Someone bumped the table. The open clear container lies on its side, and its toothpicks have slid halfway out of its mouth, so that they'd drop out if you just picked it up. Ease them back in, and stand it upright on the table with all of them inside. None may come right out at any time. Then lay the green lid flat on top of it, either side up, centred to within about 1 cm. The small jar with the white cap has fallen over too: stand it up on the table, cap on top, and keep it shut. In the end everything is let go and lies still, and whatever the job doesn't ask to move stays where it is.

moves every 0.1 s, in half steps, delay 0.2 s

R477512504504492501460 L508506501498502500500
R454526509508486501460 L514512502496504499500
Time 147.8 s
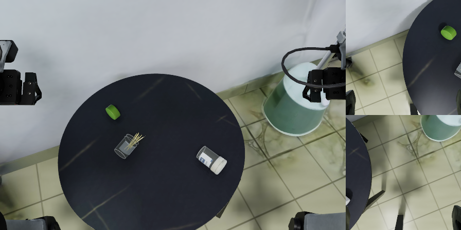C556 R594625349497590544600503501098 L417623346497588548600502502098

R431532511512480500460 L520518503496508499500
R424528508514480500460 L526522504494508499500
R424528506514480502460 L528520504496508499500
R426530507514482502472 L527518506496508499500
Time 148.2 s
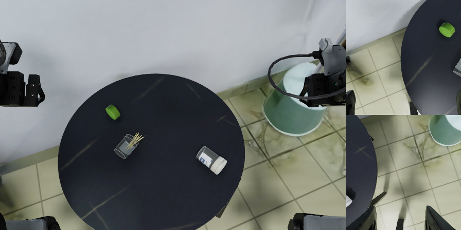C556 R585631351491588547599503513028 L419625346500589546600501499098

R426532508514482504488 L525518506496508499500
R428530507514482504500 L525518506496508499500
R428530507514482504500 L525520506496508499500
R428530509514482504500 L525522508496506499500
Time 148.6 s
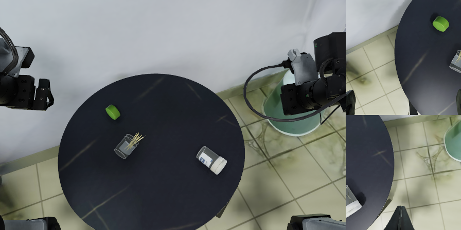C556 R572639353483584551596503526000 L423628347502590543600501493098

R428530509514482504500 L525520508496506501500
R428532507512482504500 L525520506496506501500
R426532507511482506500 L525520506496506501500
R426532508511480506500 L525522506496506499500
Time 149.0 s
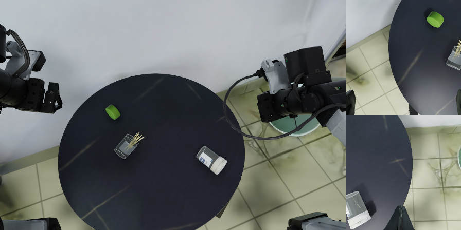C556 R559646355475580554592502539000 L427632347504591540599501488098

R425536510511480506500 L525522508494506499500
R425542510509480506500 L525522506494506499500
R426544508507480505500 L525522506494506499500
R424544506507478505500 L525520506496506501500
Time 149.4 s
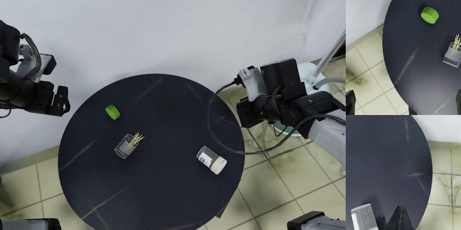C556 R546651358465575557586502550000 L431635348506593537599500484098

R422542508507478505500 L527520506496508501500
R422542506507476505500 L525522506496506501500
R420544506507474505500 L525522506496506501500
R418544503507472507500 L525522506496506501500
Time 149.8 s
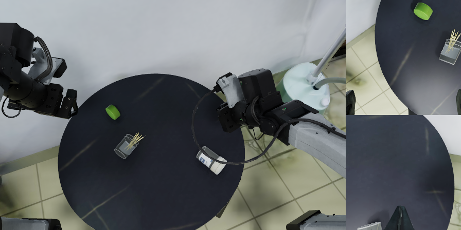C556 R534659361457570557581501559000 L435638348507594534598500479098

R417544501507472507500 L525522506496506501500
R417544499505470507500 L525522506494506501500
R415544499505470507500 L525522506494506501500
R415544499507470509500 L525520506496506501500
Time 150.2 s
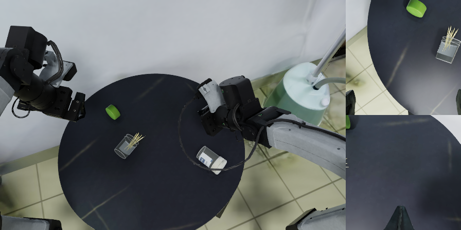C556 R522666363448565555573500569000 L439642349508595531597500475098

R413544498507468509500 L524518504496508501500
R415546497505466509500 L524516504496508501500
R417544497504466511500 L523516506496508501500
R417532499508466513500 L521514505496508501500
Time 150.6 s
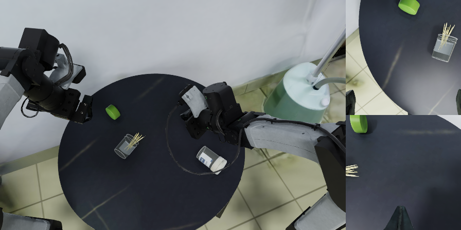C556 R510675365439561550563499578000 L442644349509596528596500470098

R421518502510466516500 L517512505496508501500
R426506505510468516500 L516508503496508501500
R435498504510472514500 L516504503498508502500
R447490502508478513500 L514500502500506502500
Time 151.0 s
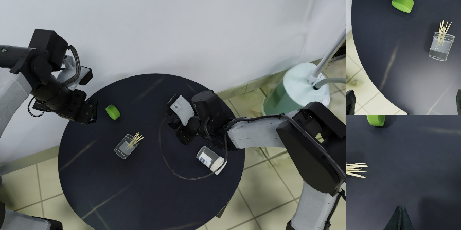C556 R501684366430558542552500586000 L445647349509597524595499468098

R453490501508478513500 L510496504500508502500
R457490501508478513500 L508492503500508502500
R461492502508478513500 L507490505500508502500
R465492503506480513500 L509486507502508500500
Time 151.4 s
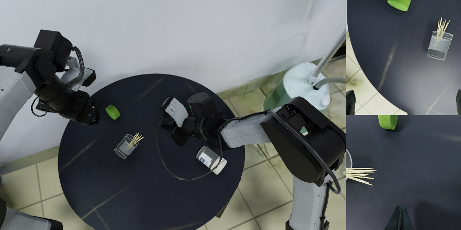C556 R496687366424554537544501590000 L445648349509597521594499466098

R469490505506482511500 L511482510504508501500
R468490507506482511500 L511480510504508501500
R470490507508482513500 L511480510504508501500
R474486508508486511500 L511482510504508501500
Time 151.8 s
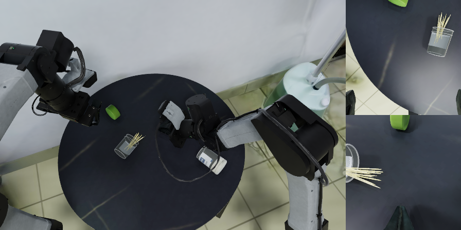C556 R493689365420552532538501593000 L446648349509598519593499464098

R483484507505490509500 L511484508504506499500
R484478512505494507500 L509486507504506499500
R486478514505494507500 L509486507504504499500
R486478514505496507500 L507484507506504501500
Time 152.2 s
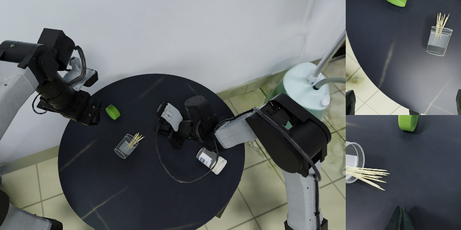C556 R491690364418550529534501594000 L446648349509598519593499463098

R488480512505496507500 L507488507
R492486511503496505500 L503492505
R495492507 L502496502
R497496504
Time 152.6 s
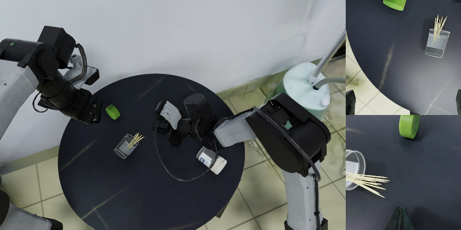C556 R490688365417547528532500595000 L447646350509597521592500461098

hold
hold
hold
R489502508501502504500
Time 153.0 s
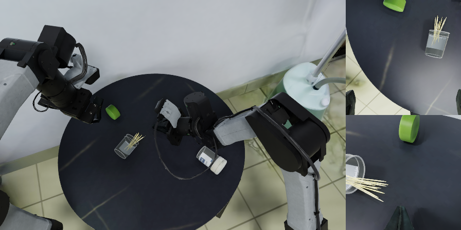C556 R490687365416547527531500595000 L447646350509597521592500461098

R475504514503502509500
R461512518502502511500
R453518515498504510500
R462516508497504508500
R464516500497504506500
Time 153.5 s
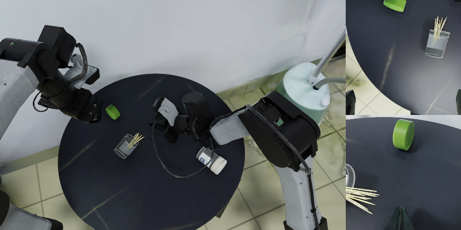C556 R485689370414541530532498595000 L447646350509597521592500461098

R467516503497504504500
R469518503497504504500
R475516502
R480514499
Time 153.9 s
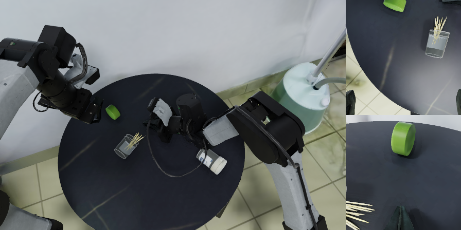C556 R481691371412538529531499595000 L447646350509597521592500461098

R480512497
R480512497
R478514497500504502500
R480516497
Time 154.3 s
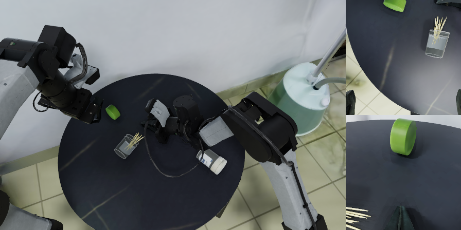C556 R479693372412537529531499595000 L447646350509597521592500461098

R485516494496506499500
R491516493494506497500
R493518491495504495500
R493516491497504495500
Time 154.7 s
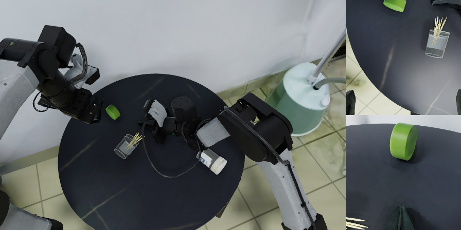C556 R477693373411535530532499595000 L447646350509597521592500461098

R493516491497504495500
R495518491497504495500
R497516491496504497500
R501516494496502497500
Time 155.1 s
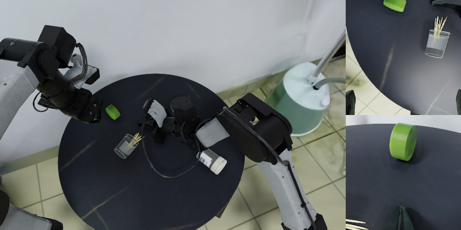C556 R476693372412535531532498595000 L447646350509597521592500461098

R501516494
R503516494
R503514494
R503514494
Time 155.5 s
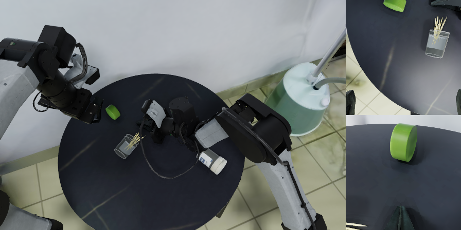C556 R476693372412535532533499594000 L447646350509597521592500461098

R503514494
R503514494
R503514494
R503514494
R503514494
R503514494
R500510490
R498506486
R492506476
R489504470
R487504466
R491504466
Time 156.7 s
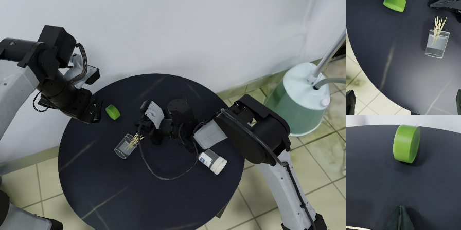C556 R473693370412535532533499594000 L447646350509597521592500461098

R491504464
R492504462
R494504463
R495504467
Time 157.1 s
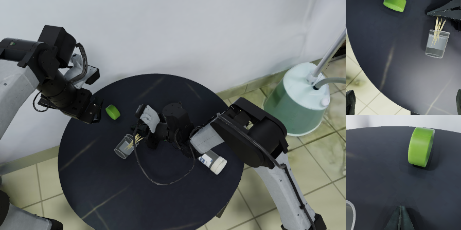C556 R471693367412534532534499594000 L447646350509597521592500461098

R497502469
R502502476
R502502476
R502502476
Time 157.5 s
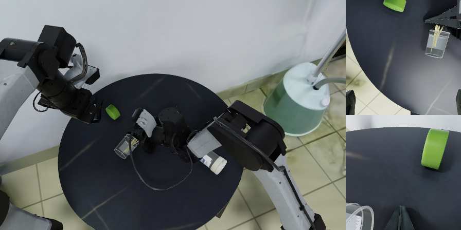C556 R468693364412535532534499594000 L447646350509597521592500461098

R498502471
R498502471
R502502476
R507502483
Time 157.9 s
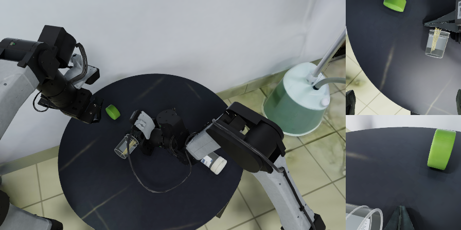C556 R467693362412535532534498594000 L447646350509597521592500461098

R508502485
R508502485
R508502485
R508502485
R508502485
R508502485
R508502485
R508502485
R508502485
R508502485
R508502485
R513496492 L504506501498502500500
R516490499497498495500 L508510501496502501500
R521476505495498493500 L514518500493502503500
R524458514497498493500 L518524501491504503500
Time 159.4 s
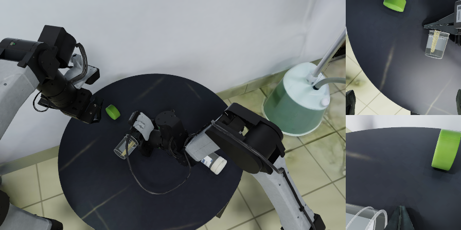C556 R467693361413536532534499594000 L448646350509598520592500460098

R525438520499498494500 L518526501489502504500
R522418526501498494500 L518528501489502504500
R532398529505502497500 L518528501489500504500
R539382533508506499500 L518526501489500504500
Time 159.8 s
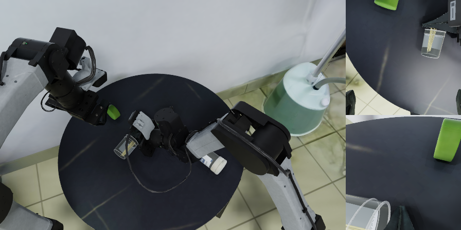C556 R470694360416547528534503594000 L451650350508598516590499457098

R554368531512510504500 L518526501491500505500
R564356530515514506500 L518526503491500507500
R577366524514518504500 L516524503491500507500
R582380521512520502500 L516522503491498505500
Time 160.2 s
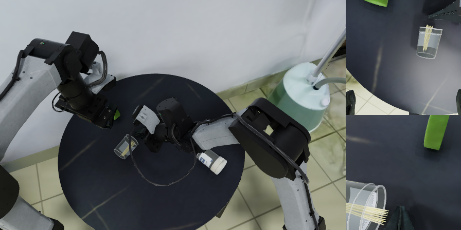C556 R478686360421555529537504593000 L455654350506599510589499454098

R566400521512518504500 L512516504493498503500
R568404519512518504500 L512514502495498503500
R577408514510520502500 L512514502495498505500
R573410514510518504500 L512514502495498505500
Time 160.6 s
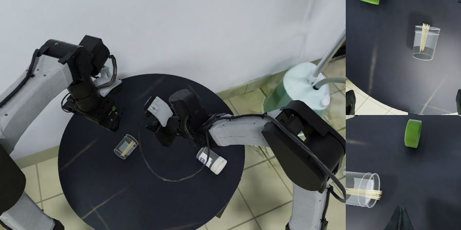C556 R488678360427559534544503590000 L457657350504600506588499453098

R574404516511520506500 L512516504493498505500
R581408513508522503500 L510516504493500505500
R579414511508522503500 L510516502493500505500
R579410511509524506500 L510516500493500505500
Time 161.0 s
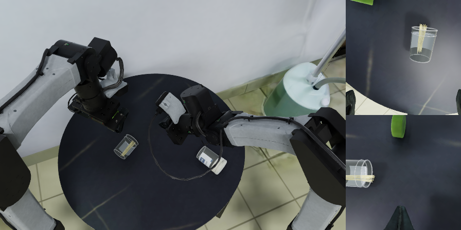C556 R499673359434564539552502585000 L460659350503600504588499452098

R586412508507524505500 L512516502493498505500
R586418508506524503500 L512516502493498505500
R586414508507524505500 L510518500493498505500
R586416506508524503500 L510518500493500505500
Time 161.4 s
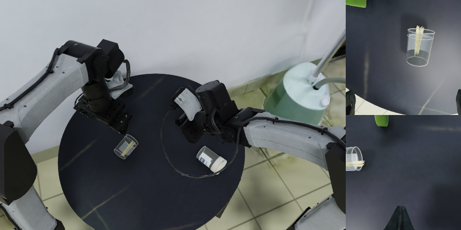C556 R511667358441568544561501579000 L462662351501600501587499450098

R588418504508524503500 L510516500493500505500
R590418504508524503500 L510516500493500505500
R590416504507524505500 L510516500493498505500
R588412504509524506500 L510518500493498507500
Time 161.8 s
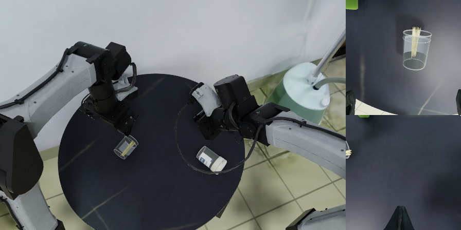C556 R525662356450573547569501572000 L464664351500600498586499449098

R586406506511524506500 L510518500491498507500
R584398507513524506500 L508518499491500507500
R583394511515524506500 L506516499493500505500
R559404513517518507500 L504512499495498505500
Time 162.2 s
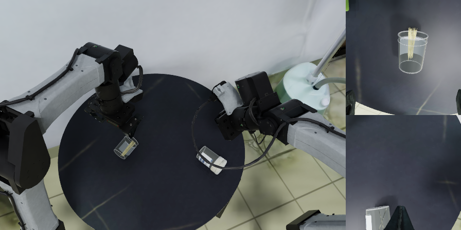C556 R539659354460579547578502563000 L467667351497600494585499448098

R559408509517516507500 L504510501495498505500
R570410505514518504500 L504512501493498505500
R585404503514520504500 L504516499493498507500
R560406505519514505500 L502514498493498505500
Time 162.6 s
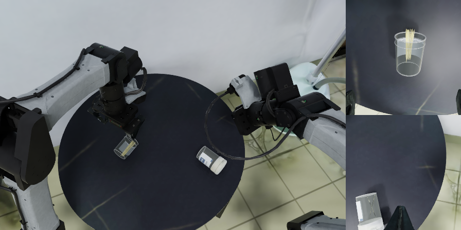C556 R550654353467582547584503554000 L468669351496600492585499447098

R560410503520512503500 L502512498493498505500
R567412496516512503500 L502512500493500505500
R580408496514516502500 L502514498493500505500
R555412499519510505500 L502514498495500505500
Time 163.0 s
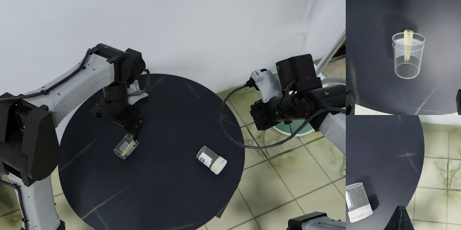C556 R562649352475584548590502544000 L469670351494599489585499447098

R553414498517510505500 L500512498493500505500
R562416492514512502500 L500512498493500507500
R574410493512516502500 L500516498493500507500
R551426498514510502500 L500514498495500505500
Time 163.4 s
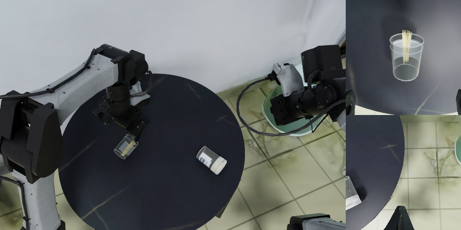C556 R573643351481586547594501535000 L469672351493599487584499446098

R549430498512512502500 L500512498493498505500
R550432494510512502500 L498510498493498505500
R553428496512516500500 L498512498493500507500
R545432497512512500500 L498512498495500507500
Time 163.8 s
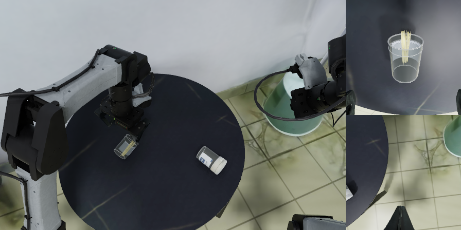C556 R583637350487589544597502525000 L470673351491598485584499445098

R533440495512510500500 L500510500495500505500
R529444496512510500500 L498510500495498505500
R525444496512512498500 L496510499495498505500
R525444496512514498500 L496510497495498505500
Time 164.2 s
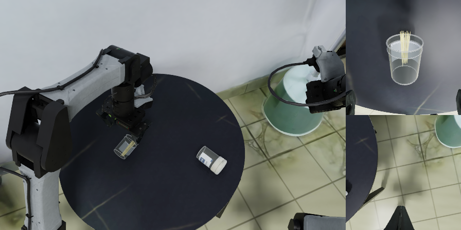C556 R589634350490590542598502518000 L470674351490598483583499445098

R523446496512514498500 L496508497495498505500
R525448494511516498500 L496508497495498505500
R525450494511516498500 L496508497495500505500
R525450494511518498500 L498510498495500505500
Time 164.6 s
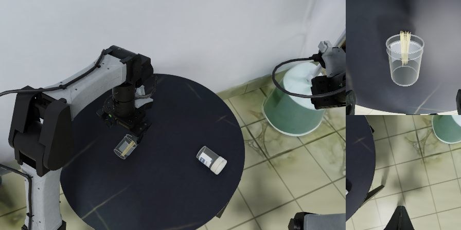C556 R591631349492591540599502514000 L470675351489598482583499445098

R521454493512514498500 L498508498495500505500
R517458495514512498500 L496506497
R513460494516508499500 L496506497
R511460494516506499500 L496504497
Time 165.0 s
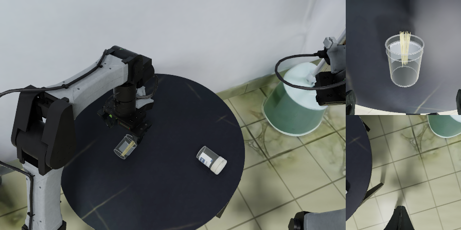C556 R593630349495592538600502509000 L470676351488597480583499444098

R509460493516506499500 L496504499
R509462493516506499500
R505466493514504498500
R503472494512502500500
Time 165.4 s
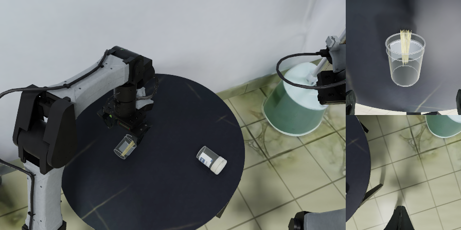C556 R594628349496591540600501507000 L470676350486597479583500444098

R500482498508500499500
R500494500
hold
hold
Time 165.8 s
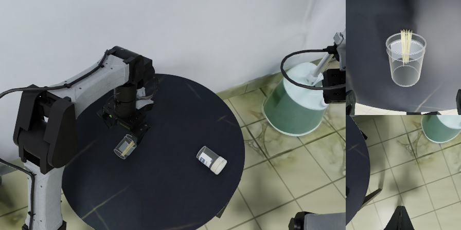C556 R594625348497590544600500506000 L470676350486597479583500444098

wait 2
L502516498498500500500
L503532496495500503500
L503552494491500505500
L502564490489500506500
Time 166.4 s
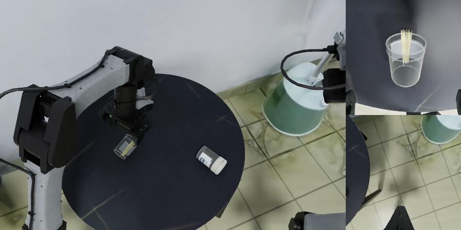C556 R594625349497589545600500506000 L470678351486597478583500445098

L498556486489500506500
L495548481489502506500
L495542483491502507500
L495540483491502507500
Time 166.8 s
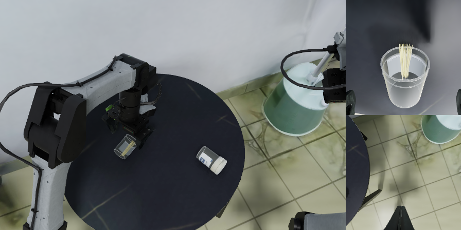C556 R594625349497589545600500506000 L471685351484596475583500445098

L494536485491500507500
L492530485491500505500
L494528487493500505500
L494528487493500505500
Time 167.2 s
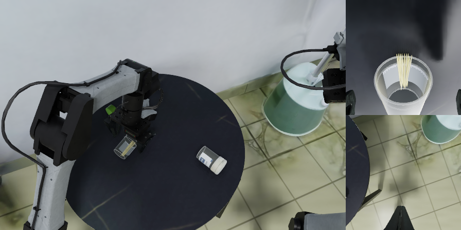C556 R594625349497589545600500506000 L471690350482594472583500444098

L492530487493500505500
L494530487493500505500
L494522485493502503500
L494516485493502503500
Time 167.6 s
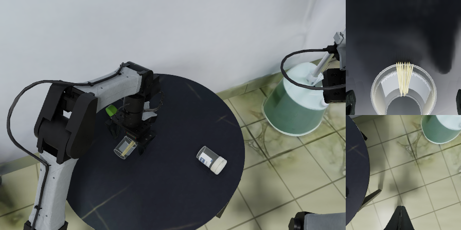C556 R594625349497589545600500506000 L470693350480593470583500445098

L494512487
L494512487
L494512487
L494512487
L496510489
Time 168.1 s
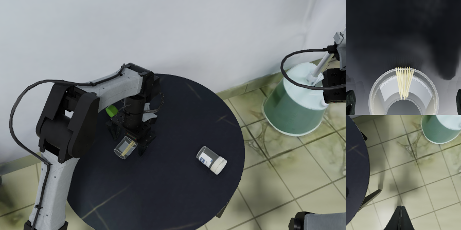C556 R594625349497589545600500506000 L470693350480593469583500445098

L499506494
hold
hold
hold
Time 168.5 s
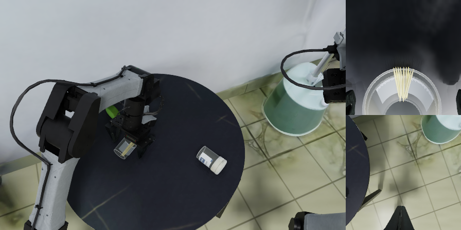C556 R594625349497589545600500506000 L470694348479592468583500444098

hold
L500500500500500500460
L500500500500500500460
L500500500500500500460
L500500500500500500475
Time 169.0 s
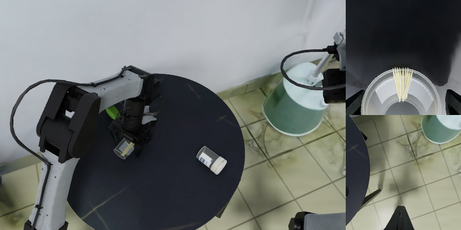C556 R594625349497590544600500506000 L470694348479592468583500444059

L500500500500500500487
L500500500500500500489
L500500500500500500489
L500486500507496497489
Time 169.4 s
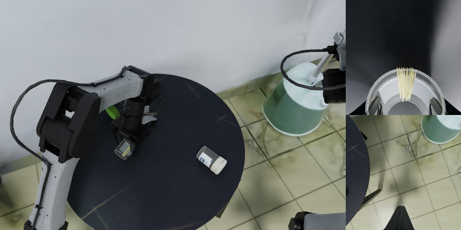C556 R594625349497590544600500506000 L470694348479592468583500444046

L500472500511494492490
L498458500523488485490
L501444504534482479490
L501438506540476476490
L503436507543472474490
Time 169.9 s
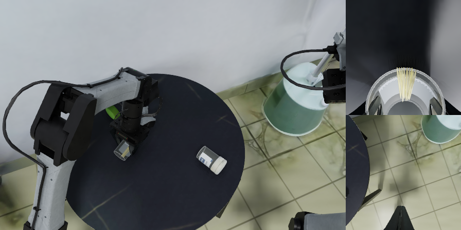C556 R594625349497590544600500506000 L469693348483596476584501445046

L503444505543470474490
L501450504543470474490
L500456502543470474490
L498458500542470476490
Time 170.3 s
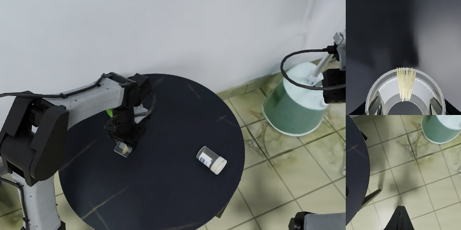C556 R594625349497590544600500506000 L470688349496600498589503454046

L496462501542470478490
L495464503544470481490
L495468503545470485490
L495468503545470485490
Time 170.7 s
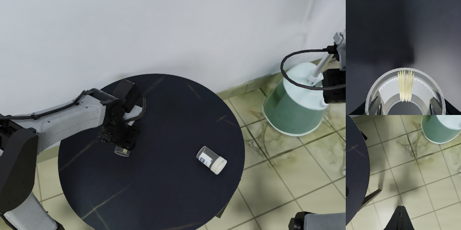C556 R594625349497590544600500506000 L470686349507597522594501465046

L493470505547470487490
L489472506547468487490
L487472506548468489490
L485474508548468491490
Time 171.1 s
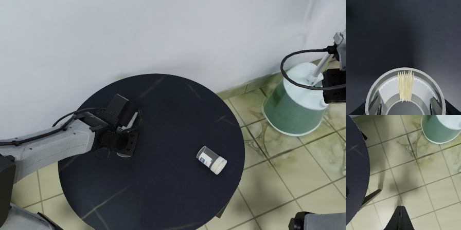C556 R594625349497590544600500506000 L471685349511588546597501475046

L485474508548468493490
L482474509550466494490
L478474509552466494490
L476476508552466494490
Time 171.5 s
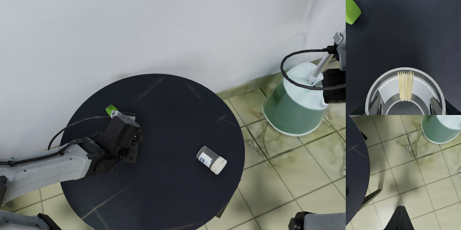C556 R594625349497590544600500506000 L472685349508574567599502486046

L474480510549466498490
L474488508546466501490
L471504504538470504490
L469508501530472505490
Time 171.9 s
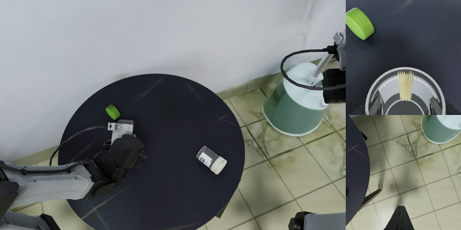C556 R594625349497590544600500506000 L472684351503553585600499497046

L473504502519478505490
L479500503514484502490
L485498504512488498490
L489504504511490498490
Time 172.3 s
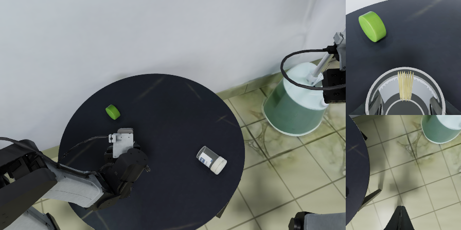C556 R594625349497590544600500506000 L470687351493542590600502506046

L491508503506492499490
L494506501506494501490
L494502501504494499490
L494502499
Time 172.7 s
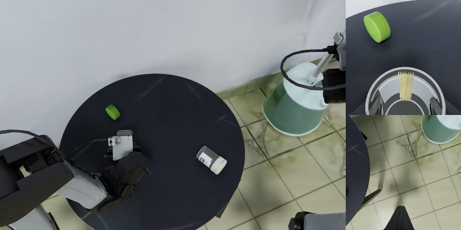C556 R594625349497590544600500506000 L469688351491538592600501509046

L494500499
L494500499
L494500499
L494500499
L496500499
L496500499
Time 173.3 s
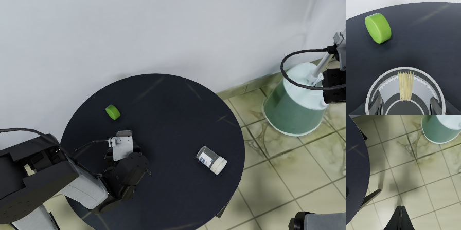C556 R594625349497590544600500506000 L469688351491538592600501510046

hold
hold
hold
hold
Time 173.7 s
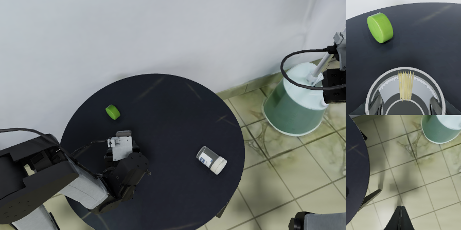C556 R594625349497590544600500506000 L469688351490538592599500511046

hold
L500500500500502502540
L500500500500502500540
L502496502500502500536
L504496503502502498514
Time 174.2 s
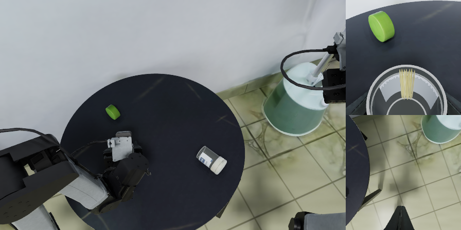C556 R594625349497590544600500506000 L468689351489539592599502511084

L506494503502502498506
L504496503
hold
hold
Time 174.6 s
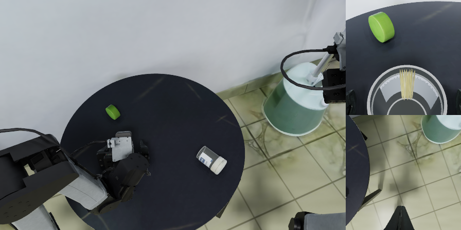C556 R594625349497590544600500506000 L468688351490538592599502510097

L502488498
L503478496
L505460495499500496500
L509444495501500492500
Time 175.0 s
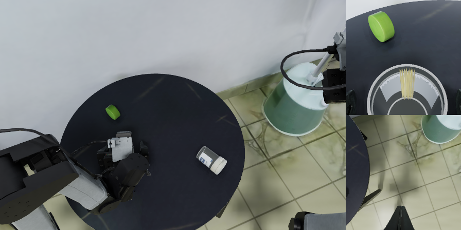C556 R594625349497590544600500506000 L467689350489539591599505510097

L517432497502500488500
L524428500503498484500
L526424502503498480500
L526424502501498480500
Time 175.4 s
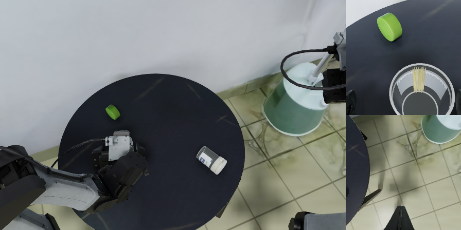C556 R594625349497590544600500506000 L466683347487544589599511509097

L514424516497510479500
L503424531495520479500
L488444549492532485500
L485466556491542493500
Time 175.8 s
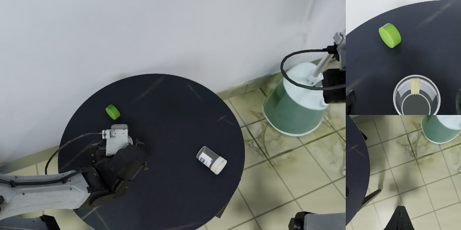C556 R594625349497590544600500506000 L464673349493548587600503507097

L487486559492552499500
L489496555492560501500
L487502555491566503500
L492506553491568503500
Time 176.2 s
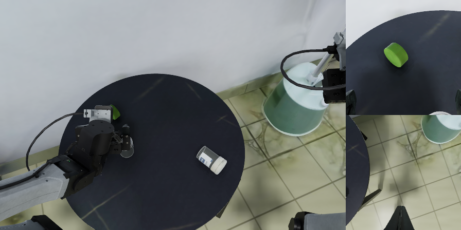C556 R594625349497590544600500506000 L456671359505551586600500494097

L512496540496558499500
L518478541503554496500
L513474543505548497500
L501478545505542497500
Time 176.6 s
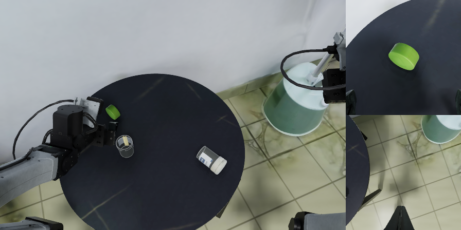C556 R594625349497590544600500506000 L452676365523558578596500471097

L505482533504536499500
L508486526504532499500
L509488522505528497500
L505490521505524497500
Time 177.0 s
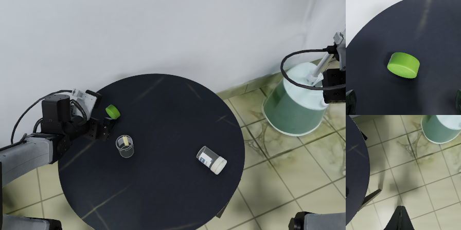C556 R594625349497590544600500506000 L450677369535559572590500456097

L503492521505522497500
L503490521504522499500
L501492520504520499500
L501490520506518499500
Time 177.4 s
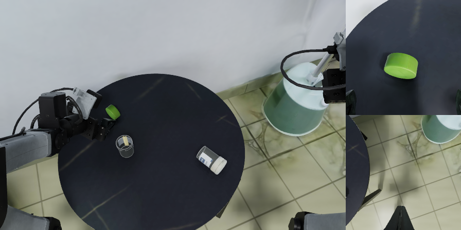C556 R594625349497590544600500506000 L450679371542560568585499448097

L501486518507514497500
L501482516505508497500
L502478514505506497500
L501478516505504497500
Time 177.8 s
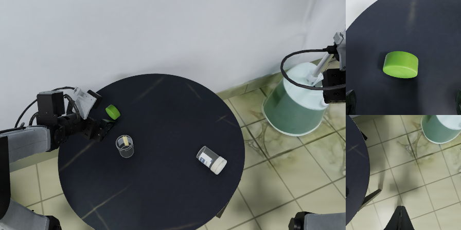C556 R594625349497590544600500506000 L449680371546561565582499442097

L501480516505502497500
L499480516505502497500
L500486512
L499492506
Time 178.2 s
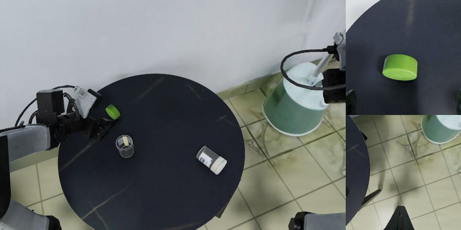C556 R594625349497590544600500506000 L450679372547559565581500441097

hold
hold
hold
hold
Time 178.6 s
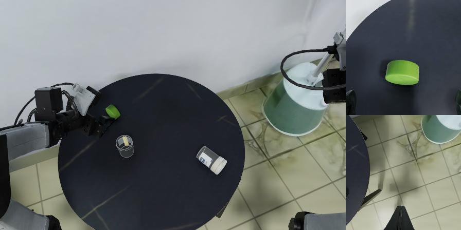C556 R594625349497590544600500506000 L450678373548559565581499441097

L505512509505504497500
L511524518509510493500
L519542523512514490500
L523550518510516487500
L521544505506514489500
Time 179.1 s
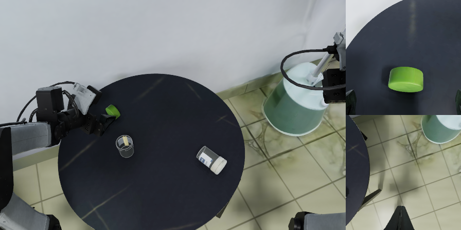C556 R594625349497590544600500506000 L451681379553551568578502438097

L519540497502510488500
L519532497504508490500
L515536494500504490500
L514532490495502491500
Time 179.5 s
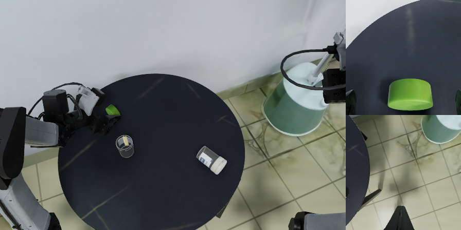C556 R594625349497590544600500506000 L453685382559544568575503433097

L514530488493502491500
L514526488495500493500
L514528488495500493500
L514528490495500493500
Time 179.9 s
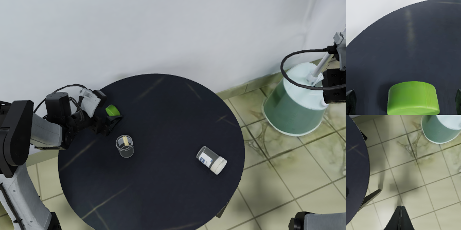C556 R594625349497590544600500506000 L454688383560542568574503433097

L514530488495500491500
L514524486493500493500
L513520482491500494500
L513514482493500495500
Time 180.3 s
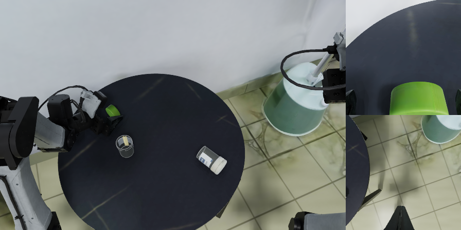C556 R594625349497590544600500506000 L454690385561539569574503433097

L513514482492502497500
L513514482492502497500
L511516481492502497500
L511516481492500497500
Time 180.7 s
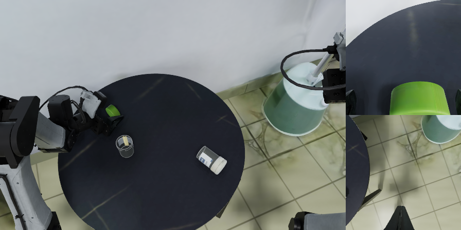C556 R594625349497590544600500506000 L454690385561539570575503433097

L510512485494500497500
L505506493
hold
hold
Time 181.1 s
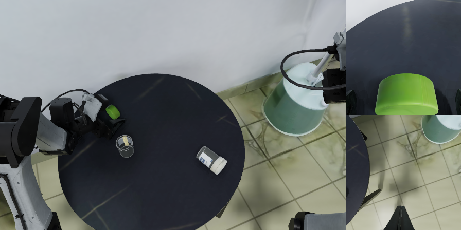C556 R594625349497590544600500506000 L456692382562540568574499433097

hold
L498500500500500502460
L498500500500500502460
L498498502500500500460
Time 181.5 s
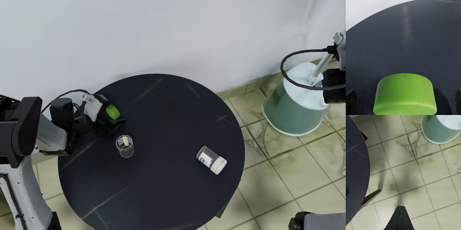C556 R594625349497590544600500506000 L456692382562540568574499433067

L500498502500500500476
L500498502500500500487
L500498502500500502488
L500490502497500504488
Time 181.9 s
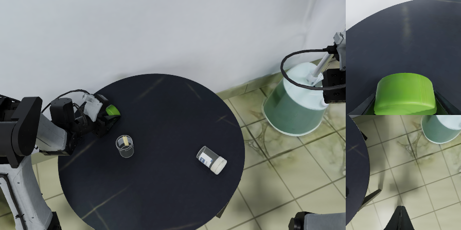C556 R594625349497590544600500506000 L456692382562540568574499433048

L500482502495500507490
L500468500492502511490
L500458500493502517490
L501450504495504521490
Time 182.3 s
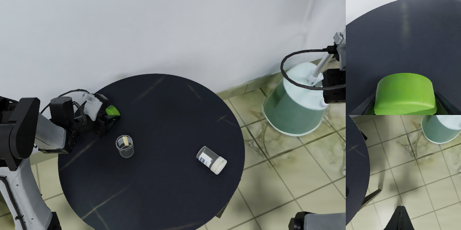C556 R594625349497590544600500506000 L456692381562546564574494433048

L502442511500506524490
L502434514504510525490
L501428516506512527490
L504426513505516529490
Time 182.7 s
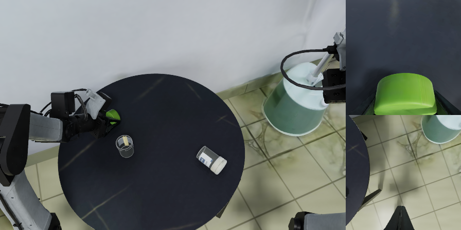C556 R594625349497590544600500506000 L457691375559561552572488432048

L506428511505518531490
L509432506503522535490
L510436502500524538490
L508440499502526541490
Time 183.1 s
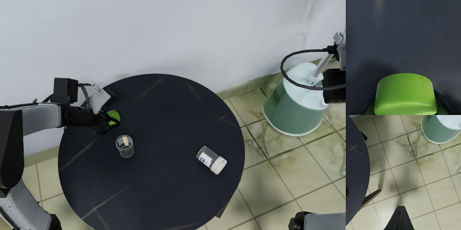C556 R594625349497590544600500506000 L459686370553577534566487426047

L506442499504526541490
L507448497502526541490
L507452497500526540490
L507458497499526542490
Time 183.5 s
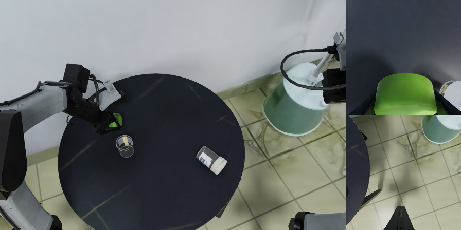C556 R594625349497590544600500506000 L461681364541590517557490418047

L505468495497526544490
L504478490495526546490
L504480490495524546490
L504478490497524546490
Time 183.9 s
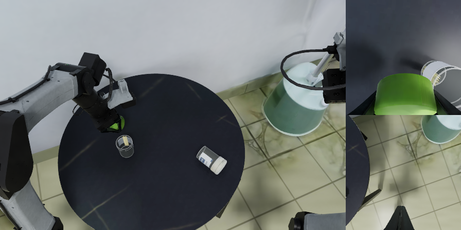C556 R594625349497590544600500506000 L463676358525597505547493412047

L504476490497524546490
L504478490497524546490
L503480494499522544490
L501486506505516531490
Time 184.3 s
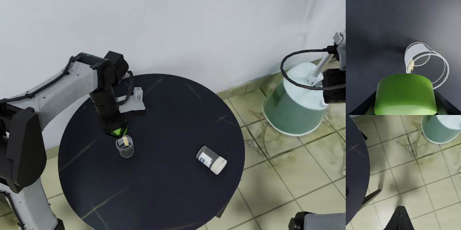C556 R594625349497590544600500506000 L465674352501600494536493407047

L499488508505512529490
L499486504504510529490
L504488503504510529490
L503490509507508521490
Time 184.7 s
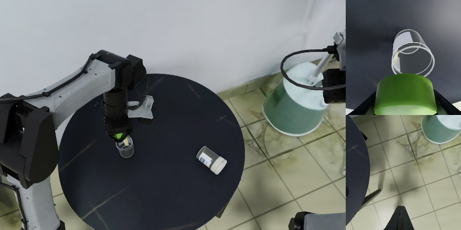C556 R594625349497590544600500506000 L466673348483598490526494404047

L500494510507506521490
L501498508504504523490
L503504507504506527490
L505504507504506525490
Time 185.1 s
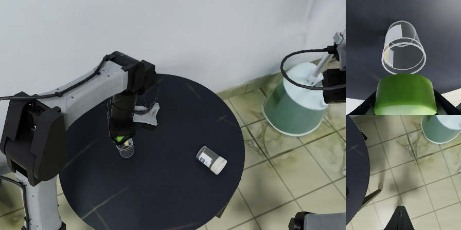C556 R594625349497590544600500506000 L466673346473596489523495403047

L502500512507504517490
L501494516511500510490
L499492518509498506490
L501492516510500504490
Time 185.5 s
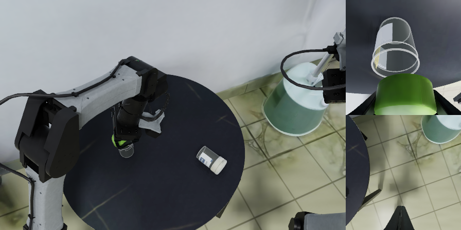C556 R594625349497590544600500506000 L467674345463592488520495402047

L503492517508500503490
L502494514508500503490
L502496511506500503490
L501498506
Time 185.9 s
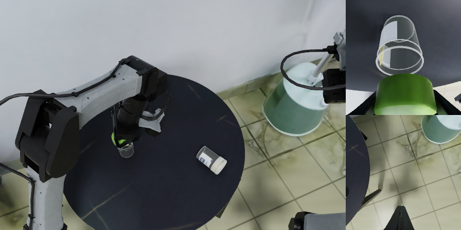C556 R594625349497590544600500507000 L467673346462592490520498402047

L501498504
hold
hold
hold
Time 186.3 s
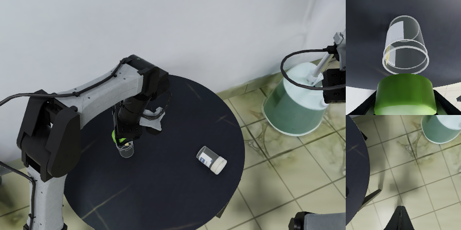C556 R594625349497590544600500507000 L467673347461592492520500402047

L504508499
L509514497
L509522497
L505526497
L499526496
L493524491
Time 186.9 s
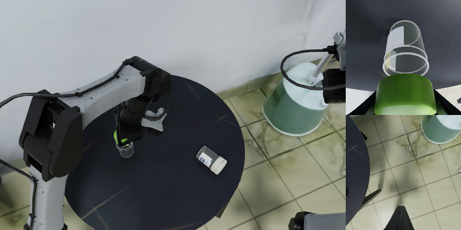C556 R594625349497590544600500507000 L469675348462592493520501402047

L494526489
L494530489
L494532489
L492526487
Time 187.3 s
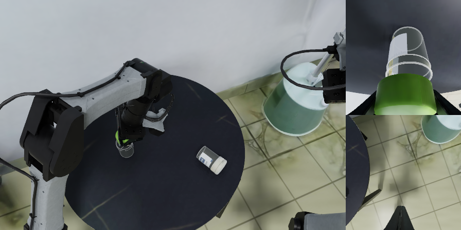C556 R594625349497590544600500507000 L469677348462592494520501402047

L492518487
L494514489
L494512489
L494512489
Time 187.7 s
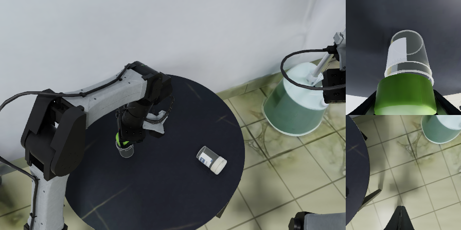C556 R594625349497590544600500507000 L468678348462592493520501402047

L495510491
L499506496
hold
L499502496
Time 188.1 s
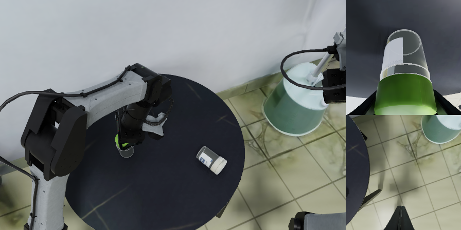C556 R594625349497590544600500507000 L468680347461592492520500402047

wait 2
L498502498498500500540
L498500498498500500540
L502498500500500498535
L504496503500500498513
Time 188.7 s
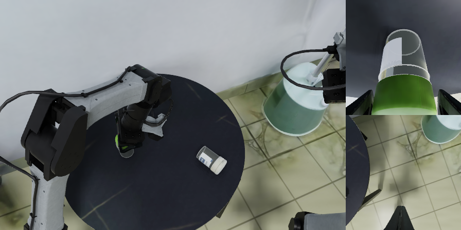C556 R594625349497590544600500507000 L467680346460591491520499402085

L502496502500500498506
L502496502
L502496502
L501496504
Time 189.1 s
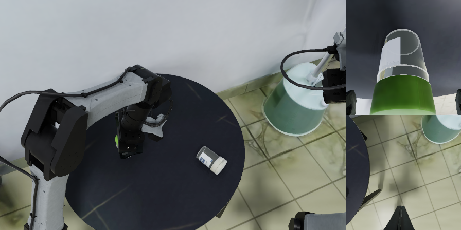C556 R594625349497590544600500507000 L468680347461592491520499402097

L501496504
L501496504
L501496504
L501496504
L501496504
L501496504
L502498502
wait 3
L500488500501500496500
L500478500501500494500
L500460500504500490500
L498446500506500485500
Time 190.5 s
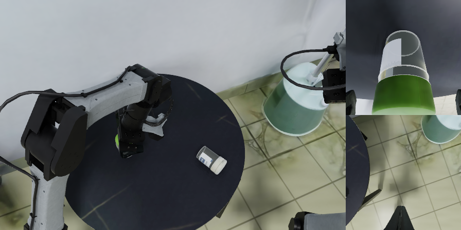C556 R594625349497590544600500507000 L468680346462592491520499402097

L494432501507500481500
L488422502510500477500
L511430498508508475500
L532440493506516473500
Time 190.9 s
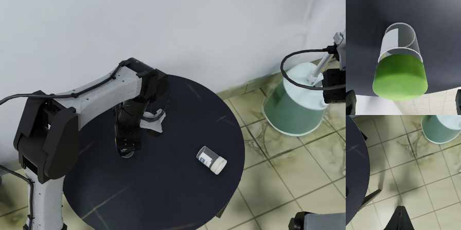C556 R594625349497590544600500507000 L467672346468594492520499402097

L561462487504524472500
L577478484504530476500
L574486483503526480500
L577494486503528482500
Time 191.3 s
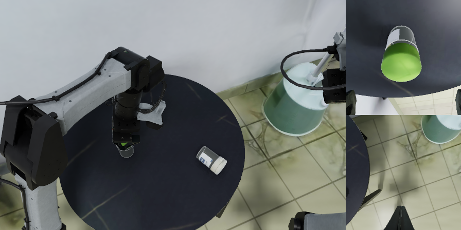C556 R594625349497590544600500507000 L473666346478597496511498401097

L581500488501528484500
L579506488500528486500
L585516487498528488500
L585522485496528489500
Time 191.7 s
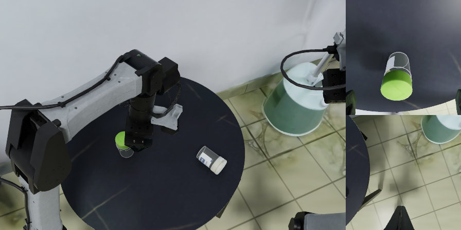C556 R594625349497590544600500507000 L485664344487599501497501400097

L589522486496530489500
L592522484494532487500
L592522484494532487500
L594522484494532487500
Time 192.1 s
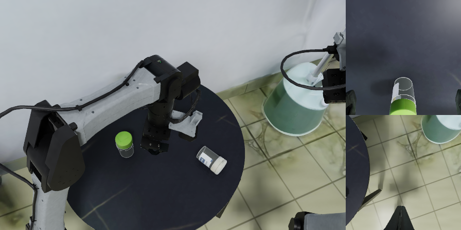C556 R594625349497590544600500507000 L499667342493600502482500402097

L596524483492534487500
L596524481492534487500
L596524481492534489500
L591526478491534491500
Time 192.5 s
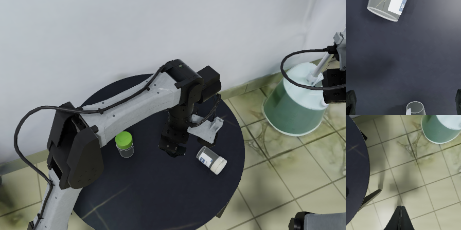C556 R594625349497590544600500507000 L513669341501600500467501406097

L578528478491534491500
L564530480491530493500
L552526480491526494500
L535520483492520497500
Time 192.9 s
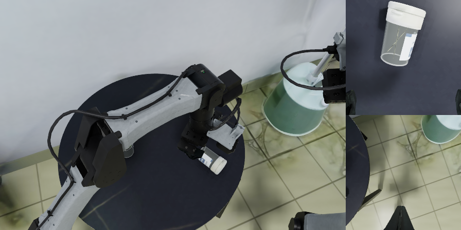C556 R594625349497590544600500507000 L528672340507600498451501413097

L529524484494520499500
L525526486496520501500
L525530486496520501500
L523530483496518501500
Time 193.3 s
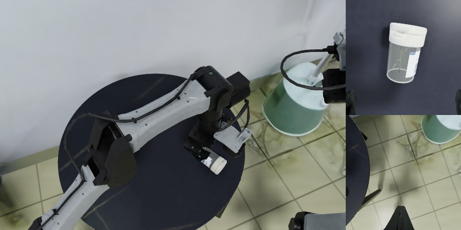C556 R594625349497590544600500507000 L531673340508600496445501417097

L521528483496516501500
L519526485496516501500
L519526485496516501500
L516526486496514501500
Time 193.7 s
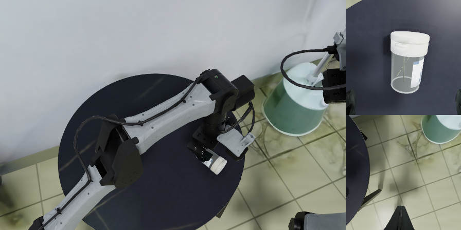C556 R594625349497590544600500507000 L534676339508600495438501421097

L512522486496510501500
L508518485496508501500
L506516485496506501500
L506516485496504501500
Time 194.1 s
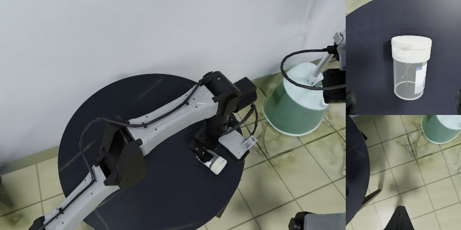C556 R594625349497590544600500507000 L535677339508600495435501424097

L506516485495504503500
L502516486495504503500
L503514492
L500506498
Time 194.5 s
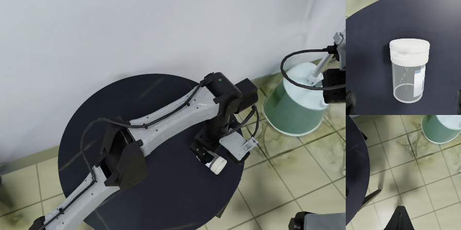C556 R594625349497590544600500507000 L536678338507600493434500425097

L498504500
L498504500
L498504500
hold
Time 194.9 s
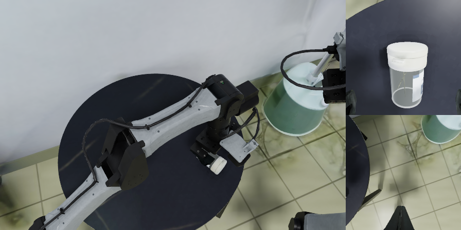C556 R594625349497590544600500507000 L536678337507599493434499425097

hold
hold
hold
hold
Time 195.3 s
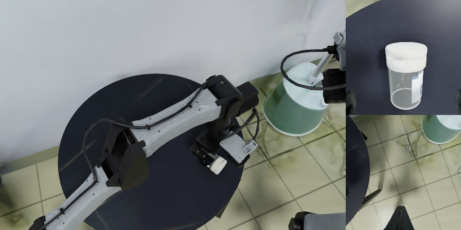C556 R594625349497590544600500507000 L536679337506600492434499425097

hold
L502496502
L502494502
L502494502
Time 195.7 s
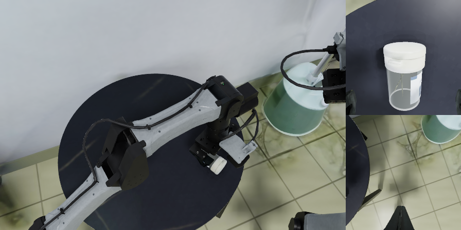C556 R594625349497590544600500507000 L535679337506600492434498425097

L500512502507500505500
L498530500512500512500
L492546499517500519500
L490548498521500522500
L487542504521498522500
L486534510519496519500
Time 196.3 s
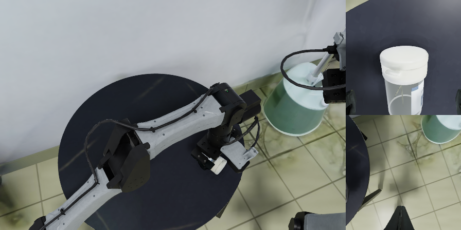C556 R594625349497590544600500507000 L536685335500600497432498427097

L488532512518494517500
L488536512516494517500
L489538508512494516500
L489538506512496516500
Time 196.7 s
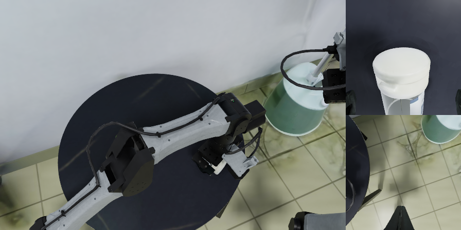C556 R594625349497590544600500507000 L535688336495600504431500427097

L491536507512496514500
L493534507512496514500
L491530507508496511500
L491524507507496509500
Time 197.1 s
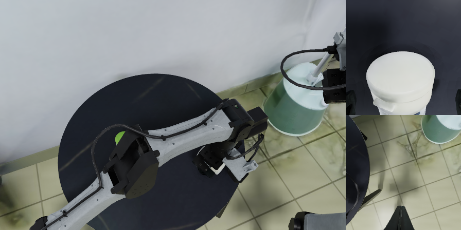C556 R594625349497590544600500507000 L535691336490599508431499427097

L493514507507496507500
L493512507507496507500
L493512507505496505500
L495512505505496505500
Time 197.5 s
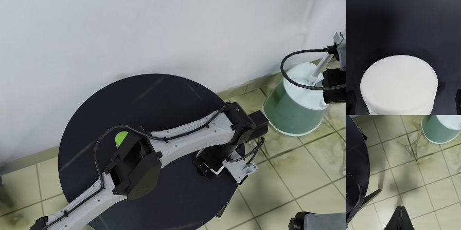C556 R594625349497590544600500507000 L535693336489599509431499427097

L495512503503496505500
L496510501
L498506502
hold
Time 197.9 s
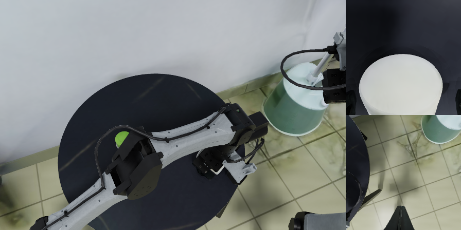C556 R594625349497590544600500507000 L534694336487599510433499426097

hold
hold
L500500500500500500460
L500500500500500500460
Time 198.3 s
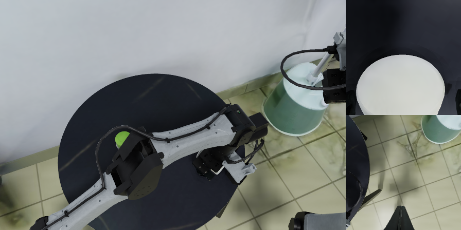C556 R594625349497590544600500507000 L534694337486598511433499426097

L500500500500500500460
L500500500500500500476
L500500500500500500487
L500500500500500500488
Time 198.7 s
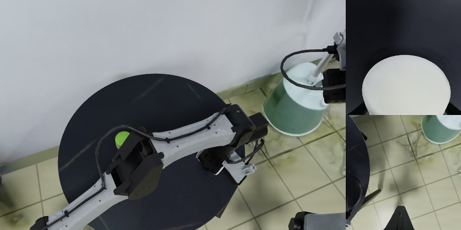C556 R594625349497590544600500507000 L534694337486598511433499426047

L500500500500500500488
L500486498495498495490
L501472496491496491490
L503458494483488479490
L504442488475482468490
L505434483466478456490
L506428487465474450490
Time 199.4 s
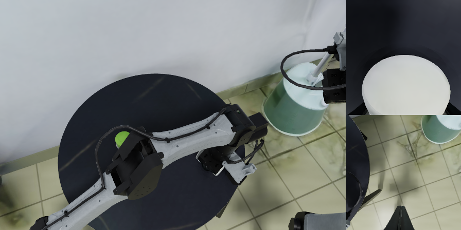C556 R594625349497590544600500507000 L534694335491599504436497423047

L506426487466474448490
L509426483468476448490
L509428481470476447490
L509430481470476445490
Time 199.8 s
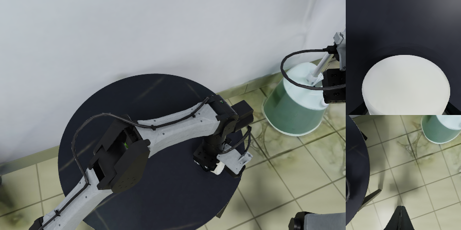C556 R594625349497590544600500507000 L534691334509599491445498417047

L507432481470476445490
L505434483470476447490
L505436481472478447490
L505436481472478445490
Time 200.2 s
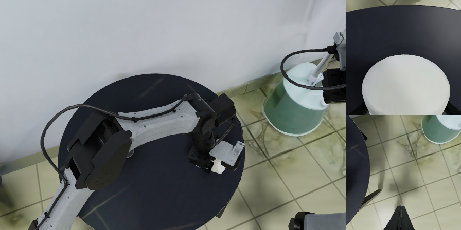C556 R594625349497590544600500507000 L535689332534592483455500411047

L503438480474478445490
L499442480474478447490
L497444481474480447490
L495448481474480447490
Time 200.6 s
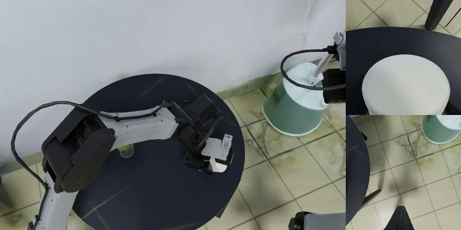C556 R594625349497590544600500507000 L536687331559578481466503406047

L493450481476480450490
L491454480475482454490
L491456482476484458490
L490458486478486460490
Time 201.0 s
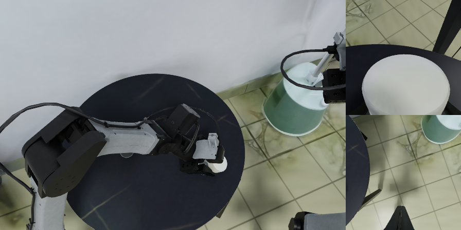C556 R594625349497590544600500507000 L537686329580558485478505403047

L490462488482486463490
L489466492483488467490
L487480494482488473490
L489496494484490475490
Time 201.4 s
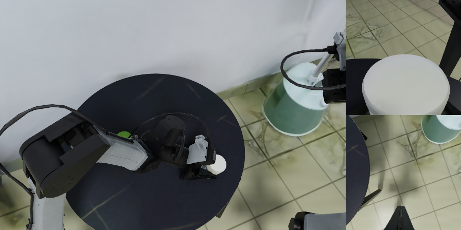C556 R594625349497590544600500507000 L537682327592537490487505401047

L489514494483490481490
L489524494484492485490
L490514496487494492490
L491512503490496496490
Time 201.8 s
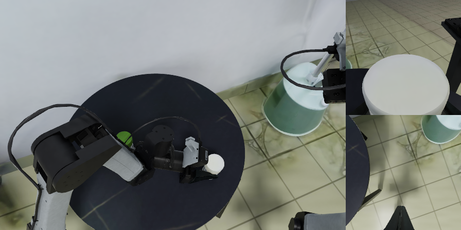C556 R594625349497590544600500507000 L536684326597523494494502400047

L495504505495496495490
L495506505499496494490
L495512505499496496490
L495512503499496496490
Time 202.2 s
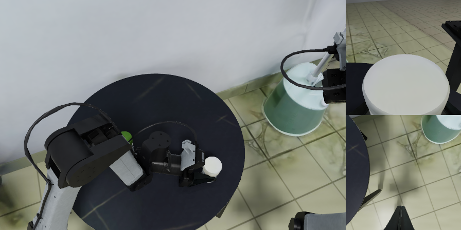C556 R594625349497590544600500507000 L536685326598520495495500400047

L495508503
L493508503
L494508501
L494506501
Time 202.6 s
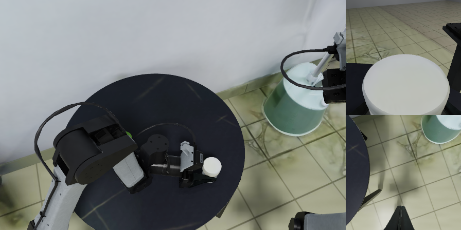C556 R594625349497590544600500507000 L536686326598517496496500400047

L494508501
L494508501
L494506501
L496506501
L496506501
L496506501
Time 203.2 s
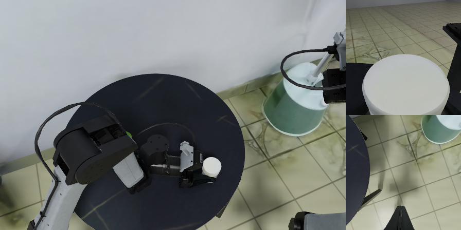C556 R594625349497590544600500507000 L536686326598517496496500400047

L496506499
L496506499
L498506500
L498504498
L498504498
L498504498
L498504500
L498504500
hold
L500502498500500502540
L500502498500500500540
L505486505505500495535
L512468512507500491513
L511460510507500491506
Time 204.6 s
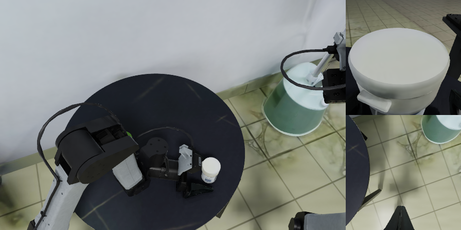C556 R594625349497590544600500507000 L534691325597522496497496400091

L509452509507502491500
L505436509507502493500
L503418509507502493500
L501402508509502491500
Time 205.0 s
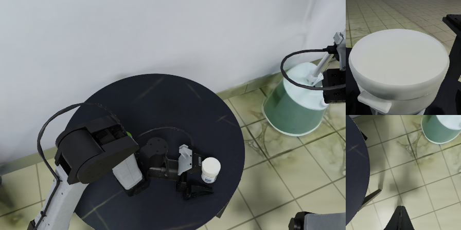C556 R594625349497590544600500507000 L534690325597523496497494400097

L495402507511502494500
L491406507511502498500
L489404506512502500500
L487402506514504502500
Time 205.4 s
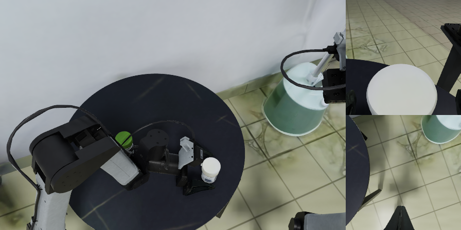C556 R594625349497590544600500507000 L533680325597526496498493400097

L488398510516504501500
L489390517520504499500
L487388516520504501500
L483386518522504503500
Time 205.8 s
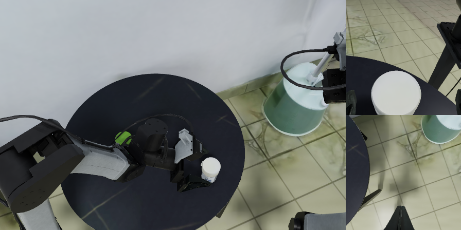C556 R594625349497590544600500507000 L529672325593536495498489401097

L483382520524506504500
L478378523525506506500
L474376524525504508500
L484398522526504500500
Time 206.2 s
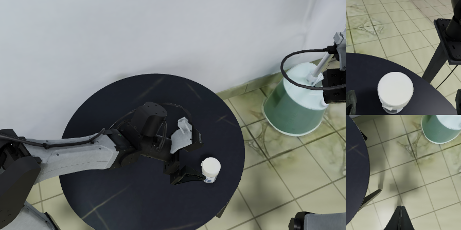C556 R594625349497590544600500507000 L524662325588548492498487401097

L499422520526504490500
L502450512520504491500
L501462508513502492500
L501462508513502492500
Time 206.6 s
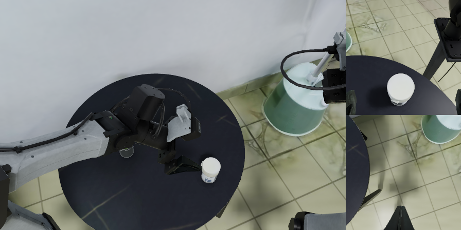C556 R594625349497590544600500507000 L523654327586551494497493400097

L501460508511502492500
L501462508511502492500
L501470504507502493500
L500486500
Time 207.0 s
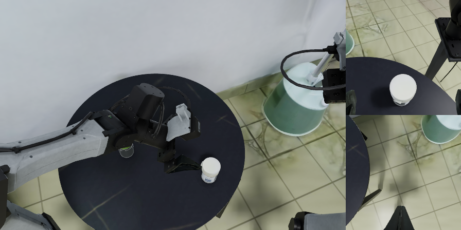C556 R594625349497590544600500507000 L523651328587549496497497400097

L500496498
hold
hold
hold
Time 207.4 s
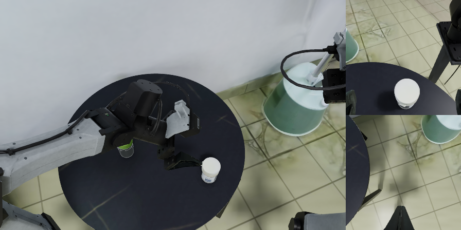C556 R594625349497590544600500507000 L523650328588548496496499400097

R500500500500500500540
R500500500500500500540
R500500500500500500540
R500500500500500500540
R500500500500500500540
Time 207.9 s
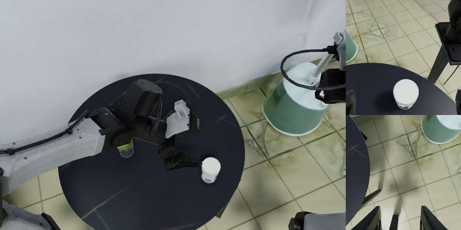C556 R594625349497590544600500507058 L523650328588548496496499400097

R500500500500500500530
R500500500500500500514
R500500500500500500505
hold
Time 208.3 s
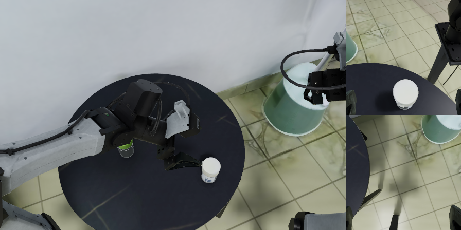C556 R594625349497590544600500507097 L523650328588548496496499400097

hold
hold
hold
hold
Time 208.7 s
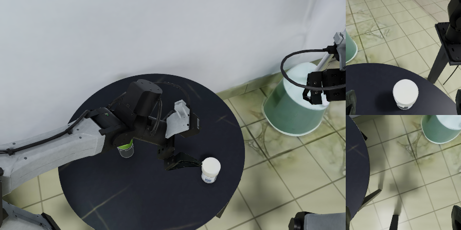C556 R594625349497590545600500507097 L523650328588548496496499400097

hold
hold
hold
hold
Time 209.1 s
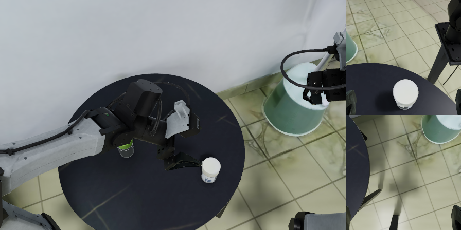C556 R594625349497590545600500507097 L523650328588548496496499400097

hold
hold
hold
hold
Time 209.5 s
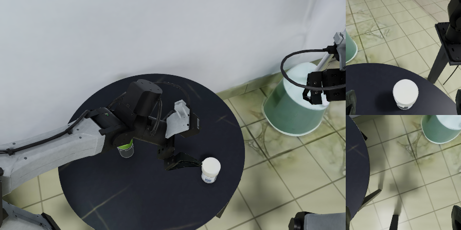C556 R594625349497590545600500507097 L523650328588548496496499400097

done
